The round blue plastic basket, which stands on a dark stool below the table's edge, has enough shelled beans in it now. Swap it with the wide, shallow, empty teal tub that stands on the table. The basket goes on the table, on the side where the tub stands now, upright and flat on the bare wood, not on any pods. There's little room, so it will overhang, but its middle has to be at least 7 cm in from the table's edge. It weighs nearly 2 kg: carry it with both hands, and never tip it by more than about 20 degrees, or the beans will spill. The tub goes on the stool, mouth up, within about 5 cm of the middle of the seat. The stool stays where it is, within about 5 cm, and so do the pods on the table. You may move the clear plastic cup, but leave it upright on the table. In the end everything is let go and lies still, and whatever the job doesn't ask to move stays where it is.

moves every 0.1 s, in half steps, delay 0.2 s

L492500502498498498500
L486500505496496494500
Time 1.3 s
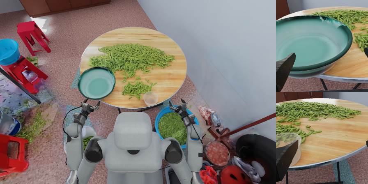C559 R576769397473525593596500528101e590780239 L415771397526526593596496474101e408782241

L467498514489488488494e467488512
L451496520485482483494e457488522
L437500523481480481488
L425498530479476475491
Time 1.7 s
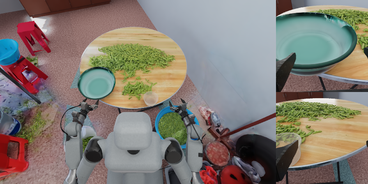C559 R576769397473525593596500528101e590780239 L410771398523530593597488480098e404780243

L421498532477474475487e387414527
L421506530475474477492e398416535
L423510532473474477488
L424508536475472475491
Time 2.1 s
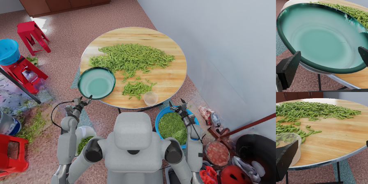C559 R576769397473525593596500528101e590780239 L397770404514540590595467500085e388771249

L430504543477472475487e431440565
L436510547477474473491e425414564
L444518541477478479490
L450524536479480481493
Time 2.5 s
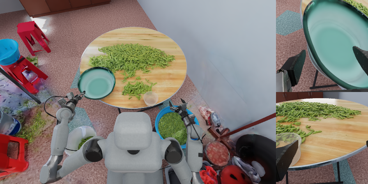C559 R576769397473525593596500528101e590780239 L383772411506554584584452525071e374760260

L467514528487486487494e466436536
L477510519494492492500e475444521
L490510506496496498500
L492506500
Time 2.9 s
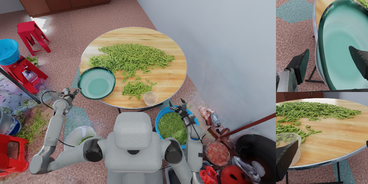C559 R576769397473525593596500528101e590780239 L375775418504563578574446540062e365746270

hold
hold
hold
L500508508
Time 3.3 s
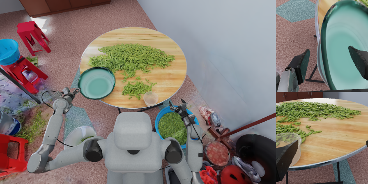C559 R576769397473525593596500528101e590780239 L374776418503564577573446542061e363743271

L501518518
L502540534498500500493
L500552546498500500493
L498554544498500500483
L496552538498500500486
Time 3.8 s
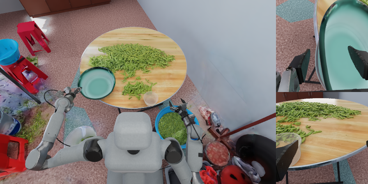C559 R576769397473525593596500528101e590780239 L375780424504563577573445541058e362738275

L495538526498500500484
L495528514498500502491
L496514506498500500460
L498508500498500500463
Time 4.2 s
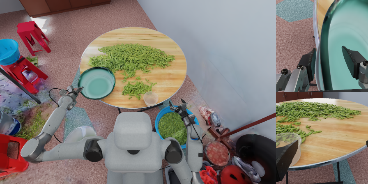C559 R576769397473525593596500528101e590780239 L375788431504563577573445541039e359726283

L496504500500500500475
L498502500500500500489
L498502500500500500489
L498502500500500500489
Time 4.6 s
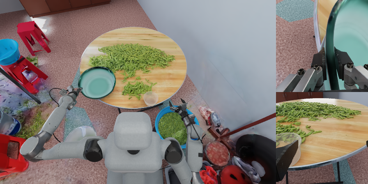C559 R576769397473525593596500528101e590780239 L375789431504564577573446541013e359724285

L498492500
L498480500
L500456500
L502436504
L504436508
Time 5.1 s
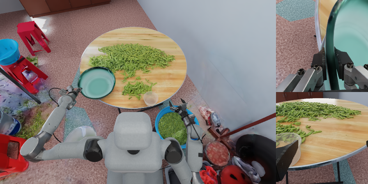C559 R576769397473525593596500528101e590780239 L374788430504565576573447542013e359725284

L504448510
L504470506
L504480506
L502486506
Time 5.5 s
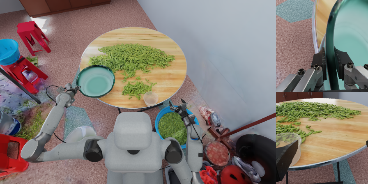C559 R576769397473525593596500528101e590780239 L374780430503565576573447542013e359727283

L502488506
L502488506
L504488506
L502490504
L500492502
L502496502
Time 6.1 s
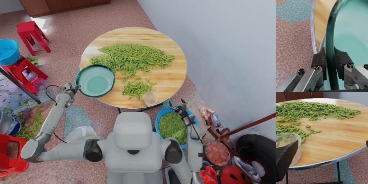C559 R576769397473525593596500528101e590780239 L374779431504564576573446542013e359727283

hold
hold
hold
hold
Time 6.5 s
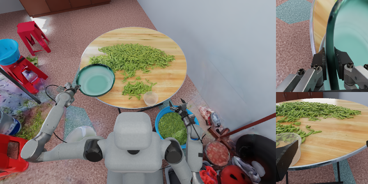C559 R576769397473525593596500528101e590780239 L374778431504564577573446541013e359727283

L512498503
L526492507
L561482517498506500490
L587474524496508500490
L614468533496512502490
L626472534498514502490
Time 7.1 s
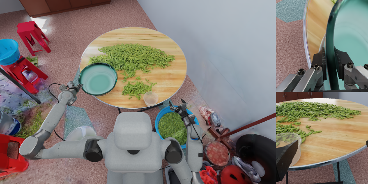C559 R576769397473525593596500528101e590780239 L383775434505564576573445541013e359719288

L634478536498516502490
L632480538498516502490
L634480544500516502490
L632482544500516502490e539464594
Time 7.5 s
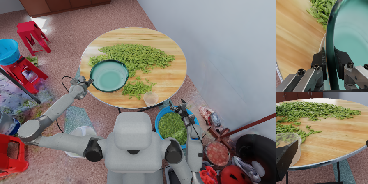C559 R576769397473525593596500528101e590780239 L408769441512565575576445535013e362699304

L632486546500516500490e540484592
L632484548500516498490
L633484550500516500490
L631484550500516502490e552504592
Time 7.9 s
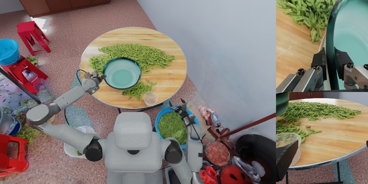C559 R576769397473525593596500528101e590780239 L435765450521565573580446526013e371690323

L630486548502516502490e550522588
L634488546502514498490
L636490542500514498490
L634490540500512500490e570526581
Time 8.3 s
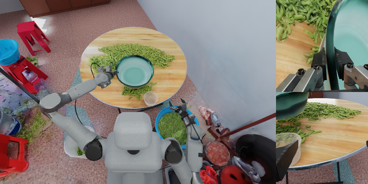C559 R576769397473525593596500528101e590780239 L462762459528565570583446517013e382689341

L634494536500510500490e570542577
L640500531500510498490
L641508525500510498490
L635512524500510498490e585546562
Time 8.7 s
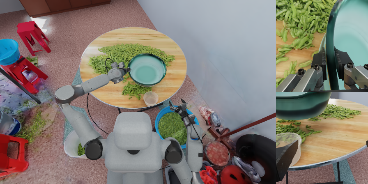C559 R576769397473525593596500528101e590780239 L489761465534566567584447509013e397693356

L633522520500508500490e585562558
L635530516500506498490
L637538510500506498490
L631544508500504498490e600568537
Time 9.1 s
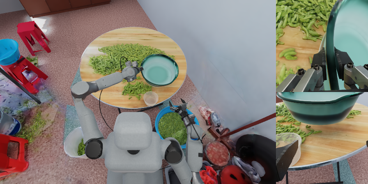C559 R576769397473525593596500528101e590780239 L517765469539566565585447503013e415701368

L615554509500502500490e594584530
L608566503498502498490
L576570504
L548566506e548564504
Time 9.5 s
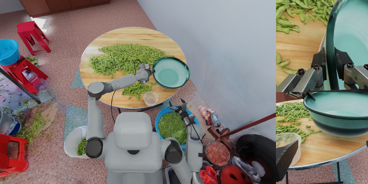C559 R576769397473525593596500528101e590780239 L543774469542565563584447500013e434712375

L512558509e520560501
L504550502
L500530502
L498518502
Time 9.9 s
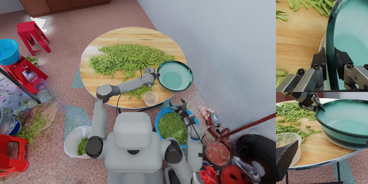C559 R576769397473525593596500528101e590780239 L552785470542565563584447499013e444722376

L496510502500502500534
L496508502500502500534
L494508502500500502528
L494508500500498502510
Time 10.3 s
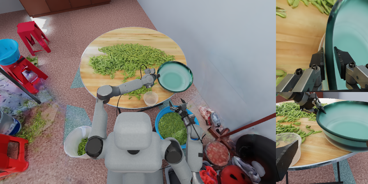C559 R576769397473525593596500528101e590780239 L553787470543565563584445499026e444724376

L496508500
L496510500
L498508498
L496506500
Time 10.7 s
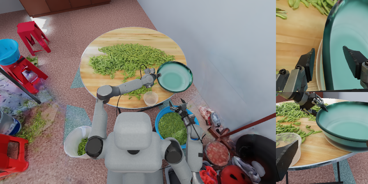C559 R576769397473525593596500528101e590780239 L553787470543564563584445499045e444724376

hold
hold
hold
hold
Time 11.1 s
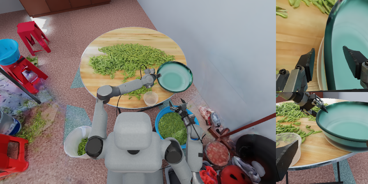C559 R576769397473525593596500528101e590780239 L552788470543565563584446499045e444725376

hold
R506506496500502502500 L498494498
R512512491 L496490494
R527530483496506508500e498474468 L491476484500500500505
R541544474494508510500e494466458 L489462478500502498505
R554564463491510512493 L478452461502502496507
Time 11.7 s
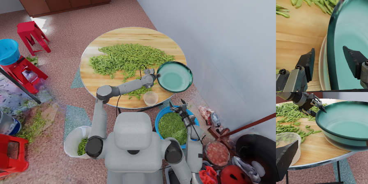C559 R578770396473524593596502527101e589779237 L551788469542565563585447500045e442724376

R560570459491512516493 L466452450504502496505
R566572459491514516491 L454462426504504496506
R564570459493514516495 L446468412506504496500e401496479
R564570457493514516494 L431484399510504494500e386502467
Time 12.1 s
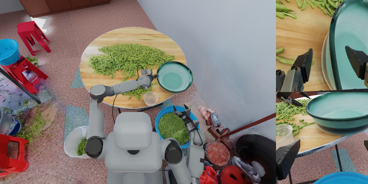C559 R587781389477526594597512520095e584774230 L544781462543564564584445499052e431721375

R564572457491514518495e485482477 L427496387510506492500
R564570457491512518493e493482480 L418516378508508494500
R564572457491512516495 L418518376510506492500
R566572457493514516494 L416520374510506492500
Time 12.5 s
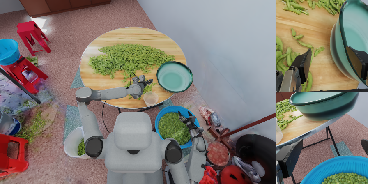C559 R599794381482528594596525511088e579772225 L528778445546557568581442494055e409721368

R564570455493514516500 L414524372508506492500e394494421
R564570455493514516493e502490494 L412522376508506492500e400492413
R564570457493512516495e510490496 L410520378510506494500
R562574455491512516493 L410522380510504494505
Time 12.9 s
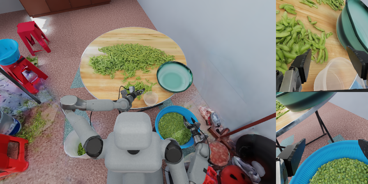C559 R612807373487531594593536501082e577771223 L510781422551548571577438487055e387722353

R562572455491512516495 L412532376506504492505
R562570457493512516493 L410536378506504492500
R564570459493512516495 L408538382506502492500
R564572459493514516494 L406544384506500492500e448482338
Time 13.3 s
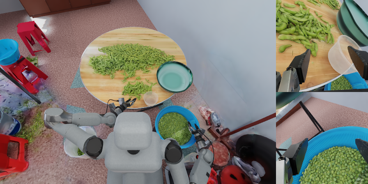C559 R623820365490534593588547492074e578770223 L492784400556538574573436478059e369723329

R562572457491514516500 L407546386506500492500e466474333
R558572457491512516494e521506515 L405548388504500494500
R560570459493512516495 L401548393506500494500
R554564461495512516494 L399550395506500494500
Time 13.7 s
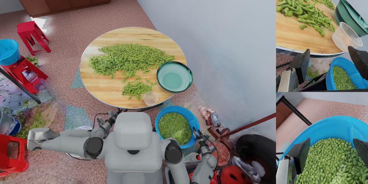C559 R636834357494538592581556482068e581772226 L474790378560529575568433471060e359720296

R546558466495510514500 L395552395506498494500e532480340
R531542477494506508500 L405550400508498494500e537494360
R521526487496504506500 L414548412508498494500
R508510496 L447548436508500496500
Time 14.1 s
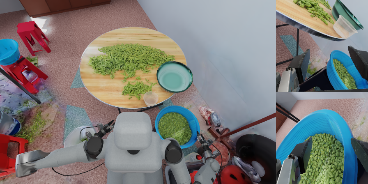C559 R645845350497541591574562474062e584774229 L456797356563520575563431466060e362715265

R504504498 L472552453504500498500e520540453
L521548479502504498500e524568449
L544546508
L586540536504502496500
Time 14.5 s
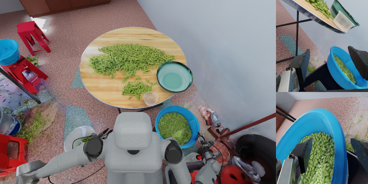C559 R647847348497542591572564472062e585774230 L448807343564516575561430462060e366720254

L608544549500504496500e552636455
L619540560e570648453
L617534569502500496500
L621536564
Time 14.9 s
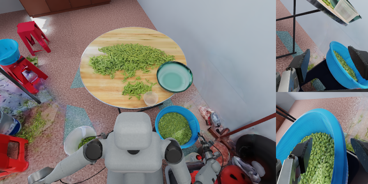C559 R647847348497542591572564473062e585774230 L465818348566516573560430462060e373742247

L621538562502504498500
L621542560
L619542562500504498500e597616525
L613540555e596600530
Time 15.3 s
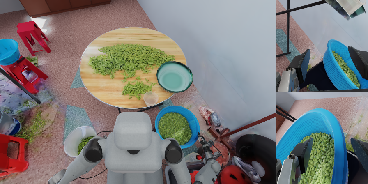C559 R647847348497542591572564473062e585774230 L489827360567516572559429461060e389768245

L601536553500502498500
L582532542
L566524535
L541518524498502500500
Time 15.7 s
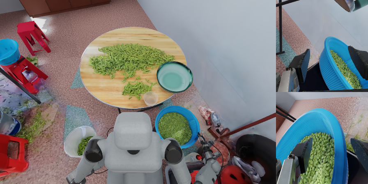C559 R647847348497542591572564473062e585774230 L510835370569516571557429460060e406787251

L529510515
L510502510e516508503
L506498504
L498498504
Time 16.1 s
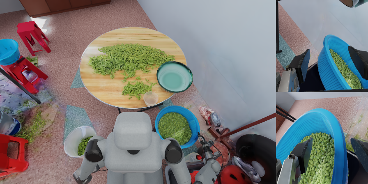C559 R647847348497542591572564473062e585774230 L518838373570517570557428460060e412792255

L496500504
L498500504
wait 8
L504494502502500498500e498502504
L520484507504502496500e493506522
L543470510504504492500e482512549
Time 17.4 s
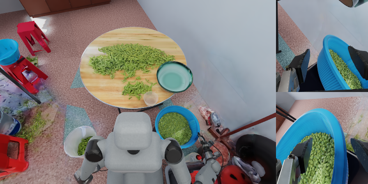C559 R647847348497542591572564473062e585774230 L519838374570516570557428460060e413793256

L559460511504508490500e474516575
L566458507506510490500e468514596
L564466503504512494500e463508610
L558484495500514498500e462500620
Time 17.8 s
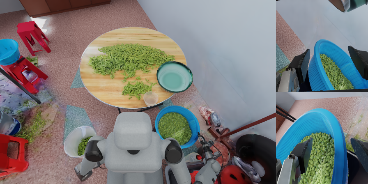C559 R647847348497542591572564473062e585774230 L526832377572510569552426457060e410795266

L542500494500512500500e460490624
L524520495498510506500e460480624
L502542496495508512500e462470618
L482550501495504516500e463462606
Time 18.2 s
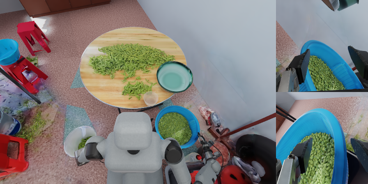C559 R647847348497542591572564473062e585774230 L535829378576509564547424454060e402795289

L468554506495502518500e468460592
L460552506495500516500e473462573
L460542508497498512500e480468553
L474528503498500508500e487480531
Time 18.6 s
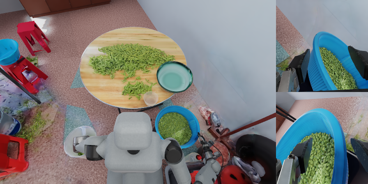C559 R647847348497542591572564473062e585774230 L531839380576519563554427457060e396788308

L490514500e495492512
L496506498
L498504496
L500502496
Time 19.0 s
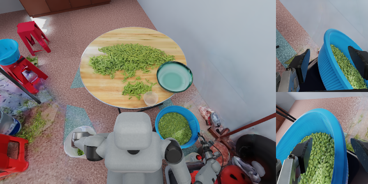C559 R647847348497542591572564473062e585774230 L527843381574523563557430458060e394784314

L500502496
L500502496
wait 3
R500504504 L516504503496498504500
R500510508 L532508508494496506500
R501520518 L571504515492494510500
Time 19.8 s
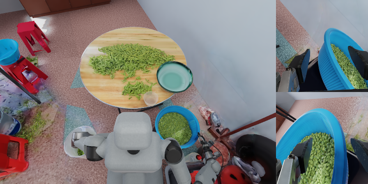C559 R647847348497542591572564473062e586775231 L527844381574525563558430459060e395785315

R501530524 L589512522489490515500e583546518
R502536532500500498494 L599512525489492513500e595546520
R502540534500500498494 L590520530491492512500
R504536534500500500491 L568540537494494508500
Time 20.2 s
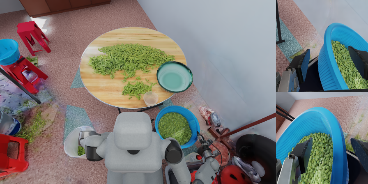C559 R647852352497542591572564473061e587777234 L540847384568535565566433467060e406791318

R504532532500502500494 L552550544
R501524528500502500492 L532558547500498504489
R499520526500500500494 L528550547500498504489
R501514518500500500494 L524530537500498500488
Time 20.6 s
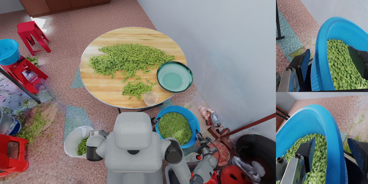C559 R647858359497542591572564473052e588781240 L554855390564541565570435471059e422796322

R503508512 L515520527500498500494
R500506504498500498460 L505510514500498500460
R502502500498500498460 L502500508500500500460
R502500500500500500465 L502498504500500500464
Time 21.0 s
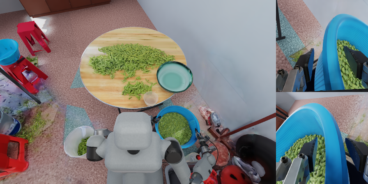C559 R647860362497542591572564473041e589783243 L558861395563541565571435472042e429798323

R502500500500500500485 L496502506500498502483
R502500498500500498485 L494504506500498502485
R502500498500500498485 L494504506500498500485
L496502506500498500485
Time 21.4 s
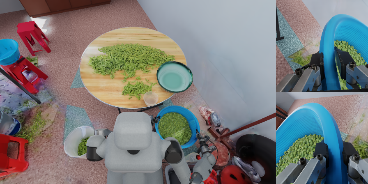C559 R647860362497542591572564473017e589783243 L559860395564541565570435471017e430798324

R500494500 L496496504
R500486500 L494490504
R500470500 L496474504
R502456502 L496458506
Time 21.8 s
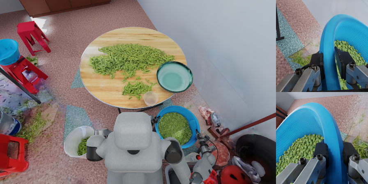C559 R647860362497542591572563473017e589783243 L559860395564541565571435472017e430798324

R506454504 L500454510
R508454510 L505454514
R508468510 L503466516
R508478508 L503474514
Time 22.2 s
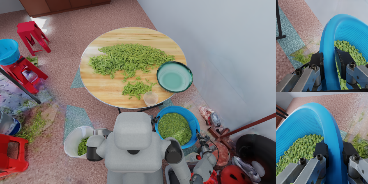C559 R646857361497544590572563472017e588781240 L558857394563543564572436473017e428797324

R506482508 L503478514
R508482508 L503478514
R508482508 L503478514
R508482508 L503478514
R506484506 L503482514
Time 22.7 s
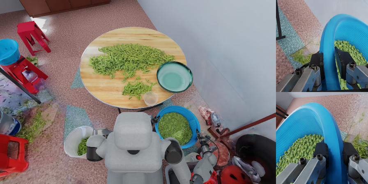C559 R646856361497544590572563472017e588781239 L558856394563543564572436473017e427797324

R504490504 L500488510
R504494502 L498492508
L498494506
L498496506
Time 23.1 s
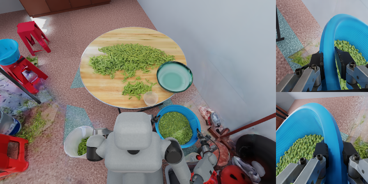C559 R647854362497542591572563473017e588781239 L558854395564542565571435472017e427797325

L498498504
L498500504
L498500504
L498500504
L496500504
L496500504
L498500504
L498500504
L498500504
R502494496 L498492502
R504488492 L500486498
R507470484 L503468488
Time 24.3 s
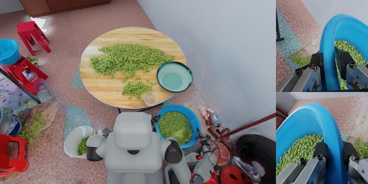C559 R647853362497542591572564473017e588780239 L559853395564541565571435472017e427797325

R509458474 L505456482
R510438461498504500490 L511434475500504500490
R512424453 L513420471
R512406449500506500490 L517402471500506500490
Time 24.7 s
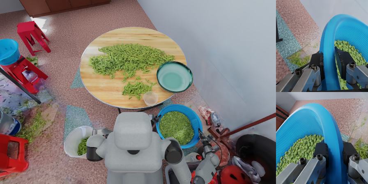C559 R648846359497542591572564473017e588777235 L560846392564541565571435472017e426796325

R512394449500506498490 L519392473502508500490
R506388454498508498490e485422433 L513386481502508500490
R502384460498508498490e489412434 L509382488500508500490
R494388466498506498490 L504378496502508500490
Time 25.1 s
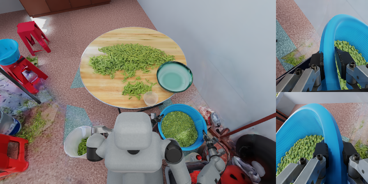C559 R650827350501541591570565470017e583769225 L563828387566542562570435469017e424793329

R491388472498506498490 L500378500502508500490
R485388483e484420457 L490380506
R480386493500504496490e494406458 L484378511502504498490
R472392501 L475382519e488460547
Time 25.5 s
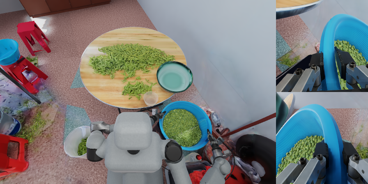C559 R649804345505542591568565467017e580755215 L564805385569543559569435467017e423789336

R466396510 L467384524e484456549
R459400520e497426480 L459386532
R453404528e507414484 L452390536
R446414537496496498490 L442402541504498500490
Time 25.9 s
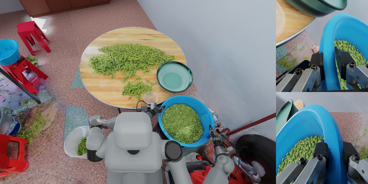C559 R643781347507541591568565466017e579741209 L558783388570543557568435466017e421782345

R442420545 L436406545504496500490
R437426557498494498490e532428506 L426416550504494500490
R431432563500492498490e543418512 L418422552504492500490
R425450570498488498490 L410436552504490502490
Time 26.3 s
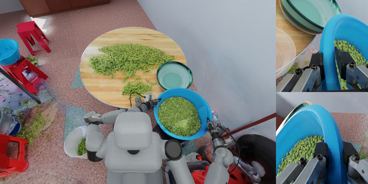C559 R633763356505541591569565467017e582729208 L547764396569542558568434467017e415774349

R423458574498488498490 L408444552504488502490e436456495
R420462582498486498490 L402454555504486502490e431458485
R418468588498486498490 L398460555504486500490
R414478590500484498490 L396472555502484500490
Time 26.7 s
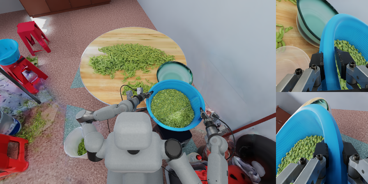C559 R618751372498542591571564472017e594719214 L529753405565542563570435471017e403766349

R414484590500484498490 L394480553502484500490
R412492588500484498490e597524600 L392490549500484502490
R408494588500484498490e593526614 L390496547500484502490
R404496587500484500490 L390500543500484500490
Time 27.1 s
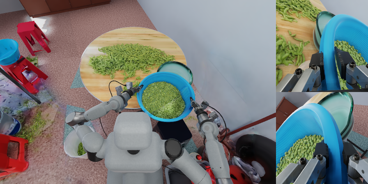C559 R600747390489542590574564479017e614718229 L509747415558541570573435478017e390760341

R402500585500484500490 L388506541500484500490
R400506581500484498490 L386514535498484502490
R398510579500484498490 L385518533498484502490
R397516575500484498490 L385522527498486502490e442454419
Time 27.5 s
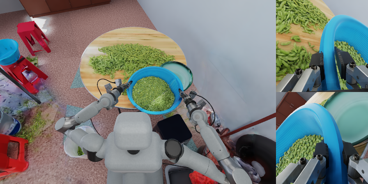C559 R580746408480542589576564487017e630721255 L487745423550541577575435486017e377755329

R395516573500482498490 L385522525498486500490e446448416
R393518569500482498490 L385526519498484500490
R393518567500484498490 L385528517498484500490
R389522561500484498490 L382530512498484502490
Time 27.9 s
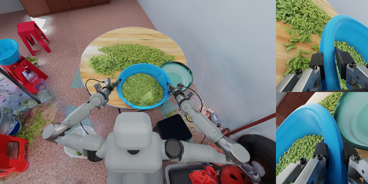C559 R559748423470542586577564495017e637720284 L464748428541541582576435494017e366746313

R387522559500484498490 L382528510498484502490
R387524557500484498490 L382530506498484500490
R384524556502482498490e460488620 L382532504498484500490
R384526550502482498490e451486614 L382534498498486500490
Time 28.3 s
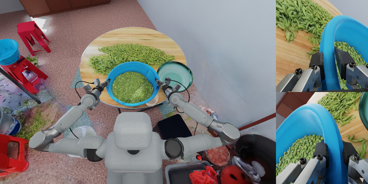C559 R536752436461542582577564503017e634720312 L441751430531541586576435503017e360732297

R384522548502484498490 L384536495496486500490
R382524544502484498490 L382544494496484502490
R380528542502484498490 L383548492496486500490
R380532538502484498490 L383554488496486500490
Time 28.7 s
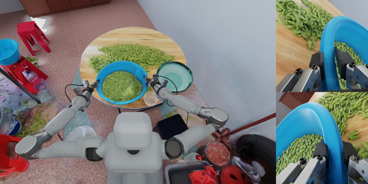C559 R512757446453543577576564511017e624719335 L418755430522540589575435510017e359712285

R382534536502484500490 L383554488496486500490
R385538533502486500490e419498576 L389558489496488500490
R387542531502488498490e415496570 L391562489496488500490
R403542527504488496490 L405564488496490498490
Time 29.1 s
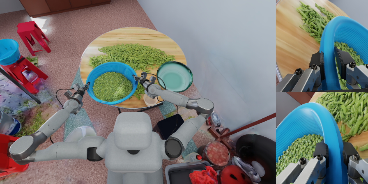C559 R488765453446543572574564518017e609722353 L396762429514540591574435518017e361700280

R417542522504490498490 L419562490496492498490
R441546517502492500490 L439562491496494498490
R455544512502494500490 L454560492
R476534507e471492515 L472552493
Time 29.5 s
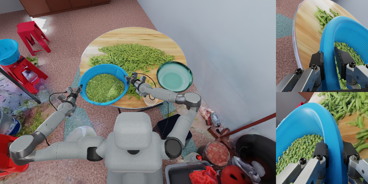C559 R470774457441543569573564523017e595724364 L379772428508541591573435523017e361699280

R486528505e479482513 L484544495
R498516504504496496490 L492534496
R500508504504496498490 L496528496
R500502502 L496520494
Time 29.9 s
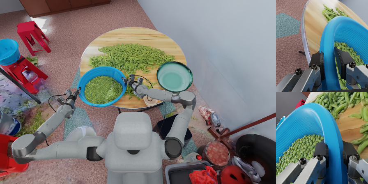C559 R465782458440543568573565523017e589725367 L375780427507541591572435524017e360702282

R498500502 L496516494
R500498500504498498534e494482504 L496516494498498500535
R500498500504498498534e494482504 L496514494498498500535
R502500500502498496529 L498516492498500500529
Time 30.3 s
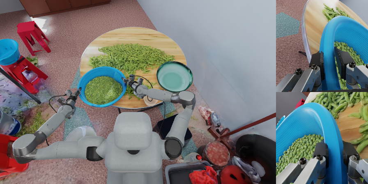C559 R465783459440542568572565524019e589725367 L375781428507541591572435524019e360703282

R510518500498500496511 L499524488494502498511
R512520499 L499528486494500498500
R510514502 L494520490
R508508502 L498516494
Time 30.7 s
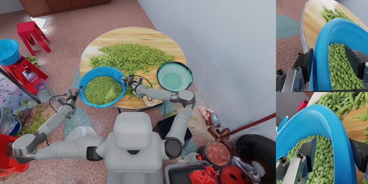C559 R463781458439541568572565526049e588723367 L375780428507540592573435523050e360704282

R504504502 L500510496
R502504502 L500506498
hold
hold
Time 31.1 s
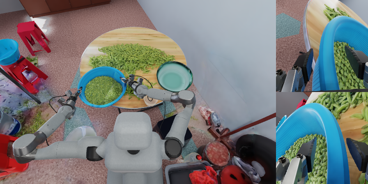C559 R464782459439542568572564526049e588723367 L375782427506541591572435524050e360703282

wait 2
R504492494 L500492494
R508484490 L499486488
R521464477 L499468474
R529448469 L500454462
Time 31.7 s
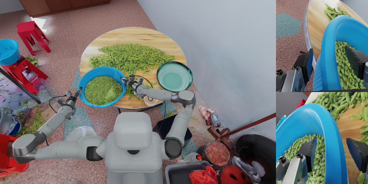C559 R465782458440542568573564525049e589722367 L374782426506541591572435524050e360702282

R552440465500502500508 L500442448500502500510
R569442467500504500508 L501440436500502500510
R599456477498506498508 L498448424500500502517
R615470483496508498500 L500456418500500500512
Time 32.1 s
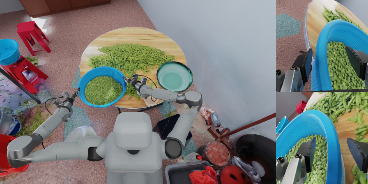C559 R474773453441543569574563524053e598717361 L373773418506541591572435524055e365689276

R632478492494510498500 L500468424498500500516
R632482492494510496500 L497474432498500500511
R634480496496510496500 L500482454500500500509e526482457
R634482494496510498500 L501488470500500500505e514498463
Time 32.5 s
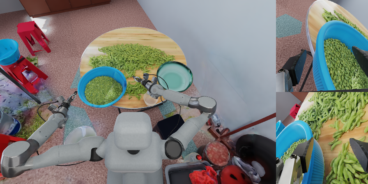C559 R499768451446546570576563517059e614713347 L372765403506541591572435524073e373675266

R636484496494512498500 L503492488
R636482496494512498500 L502494496
R636480498496512498500 L502496500
R638482499496512498500 L502496500
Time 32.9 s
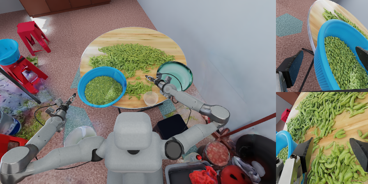C559 R527766450453551572579561508059e626712330 L372763398506542591572435525080e377673261

R638484501496512496500 L502496502
R640484503496512496500 L502498502
R642488501496512498500 Le497512488
R644490503496514498500 Le495514488
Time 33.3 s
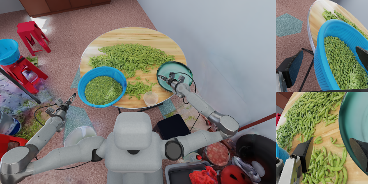C559 R554763449460555573581559500059e633713315 L372763398506542591572435525080e377673260

R644496503496514496500
R642498503496512496500
R642506503496512498500
R644512505496514498500
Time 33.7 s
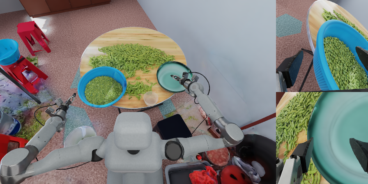C559 R582764449467559573582557491059e636715305 L372763398506541591572435524080e377674259

R642526503496514498500
R640536503496512498500
R624546500496512498500
R610548501496512498500 Le498510490
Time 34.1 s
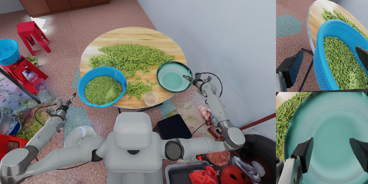C559 R609767449474562574582555483059e637716300 L372763398506541591572435524080e376675259

R572538501496506498500e498490510 Le498512490
R548526500e498488510
R520506503
R508500502
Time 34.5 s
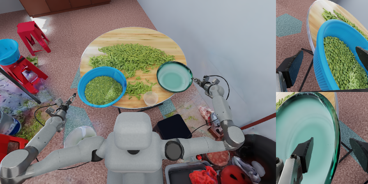C559 R628776449479564573581553477059e637716301 L372763398506541591572435524080e376676258

R498496502
R496496502
R496496502
R496496502
R498496502
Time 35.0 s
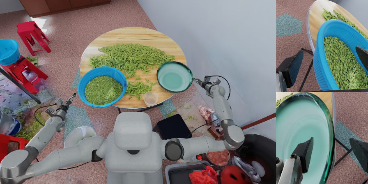C559 R630777449479565573582553477059e637715301 L372763398506541591572435524080e376676258

hold
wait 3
R498508508
R495518516
R490540533500502500495
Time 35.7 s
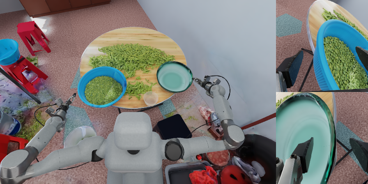C559 R630776450479564574582553477059e636715303 L372763398506541591572435524080e376676258

R490554543498502500495
R490558541496500498483
R496550538498502498486
R499536526500502500484
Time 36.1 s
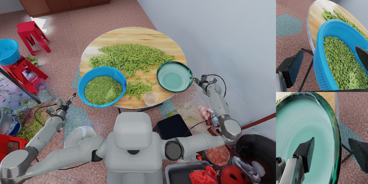C559 R627782457479564574581553477054e635714310 L372763398506541591572435524080e376676258

R501528514500500500491
R506514506500502500460
R504508502498502500463e496492508
R502504500498500500475e498490504
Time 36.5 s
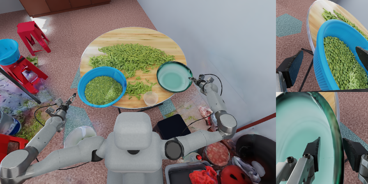C559 R626788462479564574581553477031e633714317 L372763398506541591572435524080e376676258

R502500500500500498487
R504502498500502498488
R504502498500502500488
R504492498
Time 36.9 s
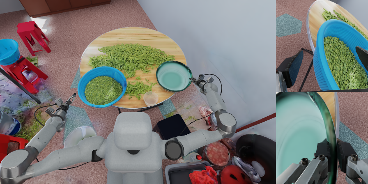C559 R626789462479564574581553477014e632713318 L372763398506541591572435524080e376676258

R504480496
R506458494
R502440492
R500442496
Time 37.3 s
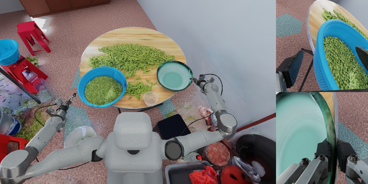C559 R627787461480565573581553476013e633712317 L372763398506541591572435524080e376676258

R496454500
R496476500
R496488502
R494492504
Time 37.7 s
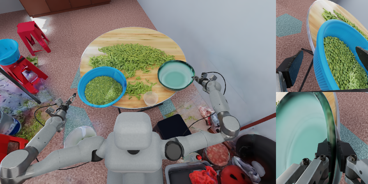C559 R628779460480565573581553475012e634711313 L372763398506541591572435524080e376676258

R494492504
R494492504
R494492504
R496492504
R496492502
R498496502
hold
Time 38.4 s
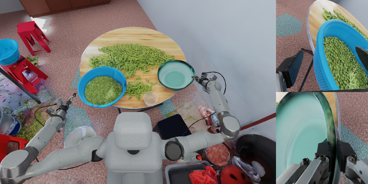C559 R627779460480565573581553476012e634711313 L372763398506541591572435524080e376676258

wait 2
R502500494
R501498488502502502490
R503494472502508506490
R502492460502512508490
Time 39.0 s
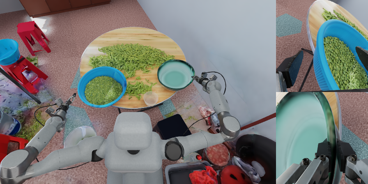C559 R627778459480564574581553476012e634712311 L372763398506541591572435524080e376676258

R499486444507514512490
R497484432507516516490
R498486414507520514490
R496484408506522510490
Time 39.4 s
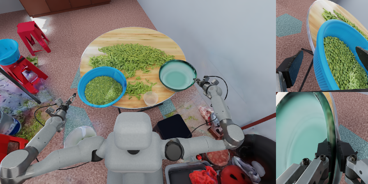C559 R629776450483561577575559470012e636716299 L372763398506541591572435524080e376676258

R493486396504522508490
R493486390502522506490
R497486384502522504490
R498486380502522500490
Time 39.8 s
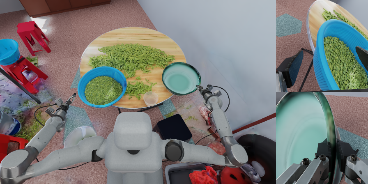C559 R632775430494558581564565459012e636726276 L372763398506541591572435524080e376676258

R504488378502520500490e440572381
R506490378502518500490e430568385
R512494381502516500490
R514498383502512498490
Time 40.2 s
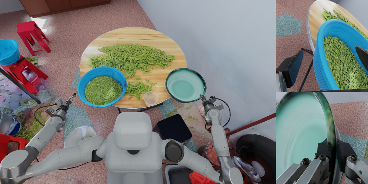C559 R635774406507558581556566449012e626739251 L372763398506541591572435524080e376676258

R518518381500510498490
R520528383500508500490
R519548393
R519562399e418472426
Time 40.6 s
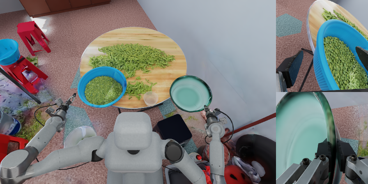C559 R640775382514557581551566445012e609746230 L372763398506541591572435524080e376676258

R512584409e433460439
R508604414
R499616428496498502490
R491620440e475480481
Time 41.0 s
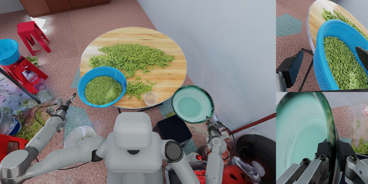C559 R643787363515556582551566445012e594743217 L372763398506541591572435524080e376676258

R482624453498496504490e492482490
R476630455496496502490
R470632463496496502490
R467628474
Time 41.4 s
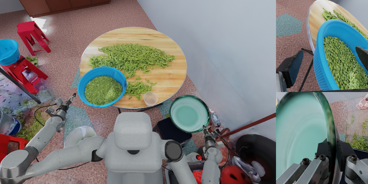C559 R642810353513556582553566446012e588742213 L372763398506541591572435524080e376676258

R461626482
R457626486500498504490
R454622492
R458618492
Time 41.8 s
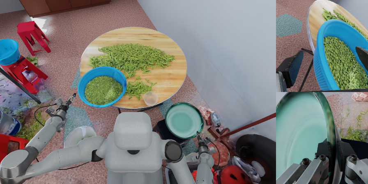C559 R636834348512557582554565447012e586749215 L372763398506541591572435524080e376676258

R466602496498498502490
R472590497
R484568499e489542521
R488556499e489536517
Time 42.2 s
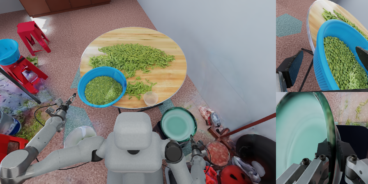C559 R629855347510557582554566447012e584759219 L372763398506541591572435524080e376676258

R494538500
R494526500
R494516500
R494510500
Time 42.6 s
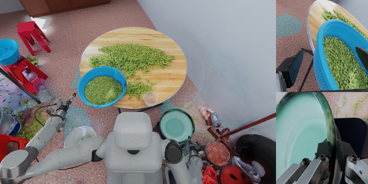C559 R628865347510557581554566447012e583766222 L372763398506541591572435524080e376676258

R494506500
R494504498
R494504498
R494504498
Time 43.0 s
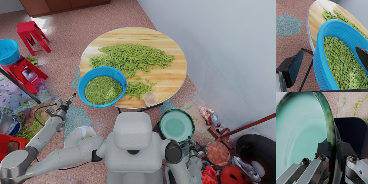C559 R627866347510557582554566448012e583767223 L372763398506541591572435524080e376676258

R494504498
R494504498
R496504498
R496502498
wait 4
R498502500500500500534
R500502500500500500534
R502500498500500500529
R506498500500500500510
R506498500
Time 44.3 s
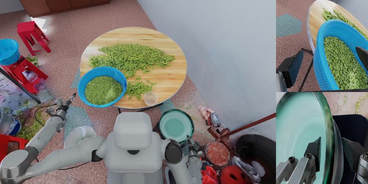C559 R626867347509557582554566448039e583767223 L372763398506541591572435524080e376676258

R506498500
hold
hold
R500490494
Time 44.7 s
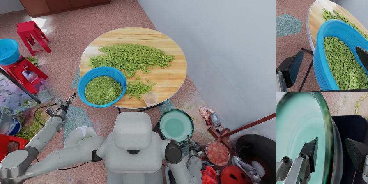C559 R627866347509557582554566448044e583766223 L372763398506541591572435524080e376676258

R499482486
R494462468500500500508
R490444452500500500508
R489432440500500500517
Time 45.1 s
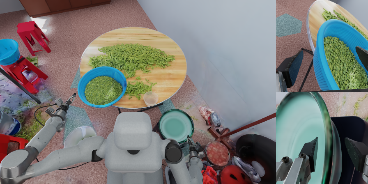C559 R627864345510557582554566448045e583763221 L372763398506541591572435524080e376676258

R489426436500500500513
R489428436500500500521
R489432438500498500515
R492450454500498500514
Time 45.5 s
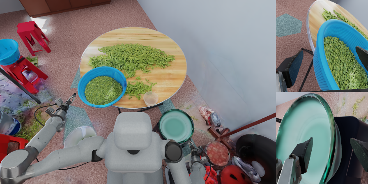C559 R626851333510557581554566447063e579751212 L372763398506541591572435524080e376676258

R497466470500500500507
R496484490e510470496
R496494498e514480499
R494500500
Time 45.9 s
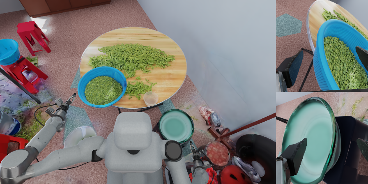C559 R625843324510557582554566447079e575741207 L372763398506541591572435524080e376676258

R496500500
hold
hold
hold
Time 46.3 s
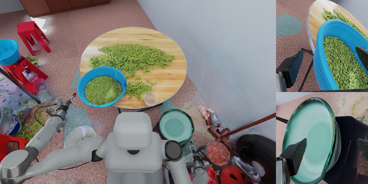C559 R624842324510557582554566447079e577738207 L372763398506541591572435524080e376676258

hold
hold
hold
hold
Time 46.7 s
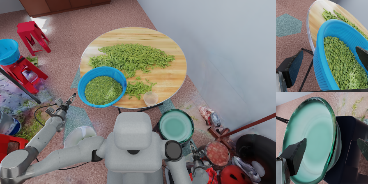C559 R624842324510557582554566448079e577738207 L372763398506541591572435524080e376676258

hold
hold
hold
hold
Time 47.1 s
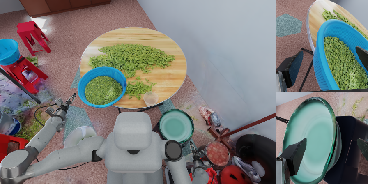C559 R624842324510557582554566448079e577738207 L372763398506541591572435524080e376676258

hold
hold
hold
hold
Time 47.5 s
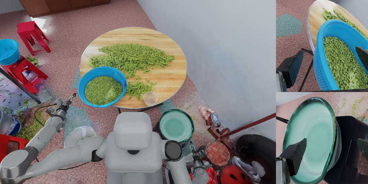C559 R624842324510557582554566448079e577738207 L372763398506541591572435524080e376676258

done
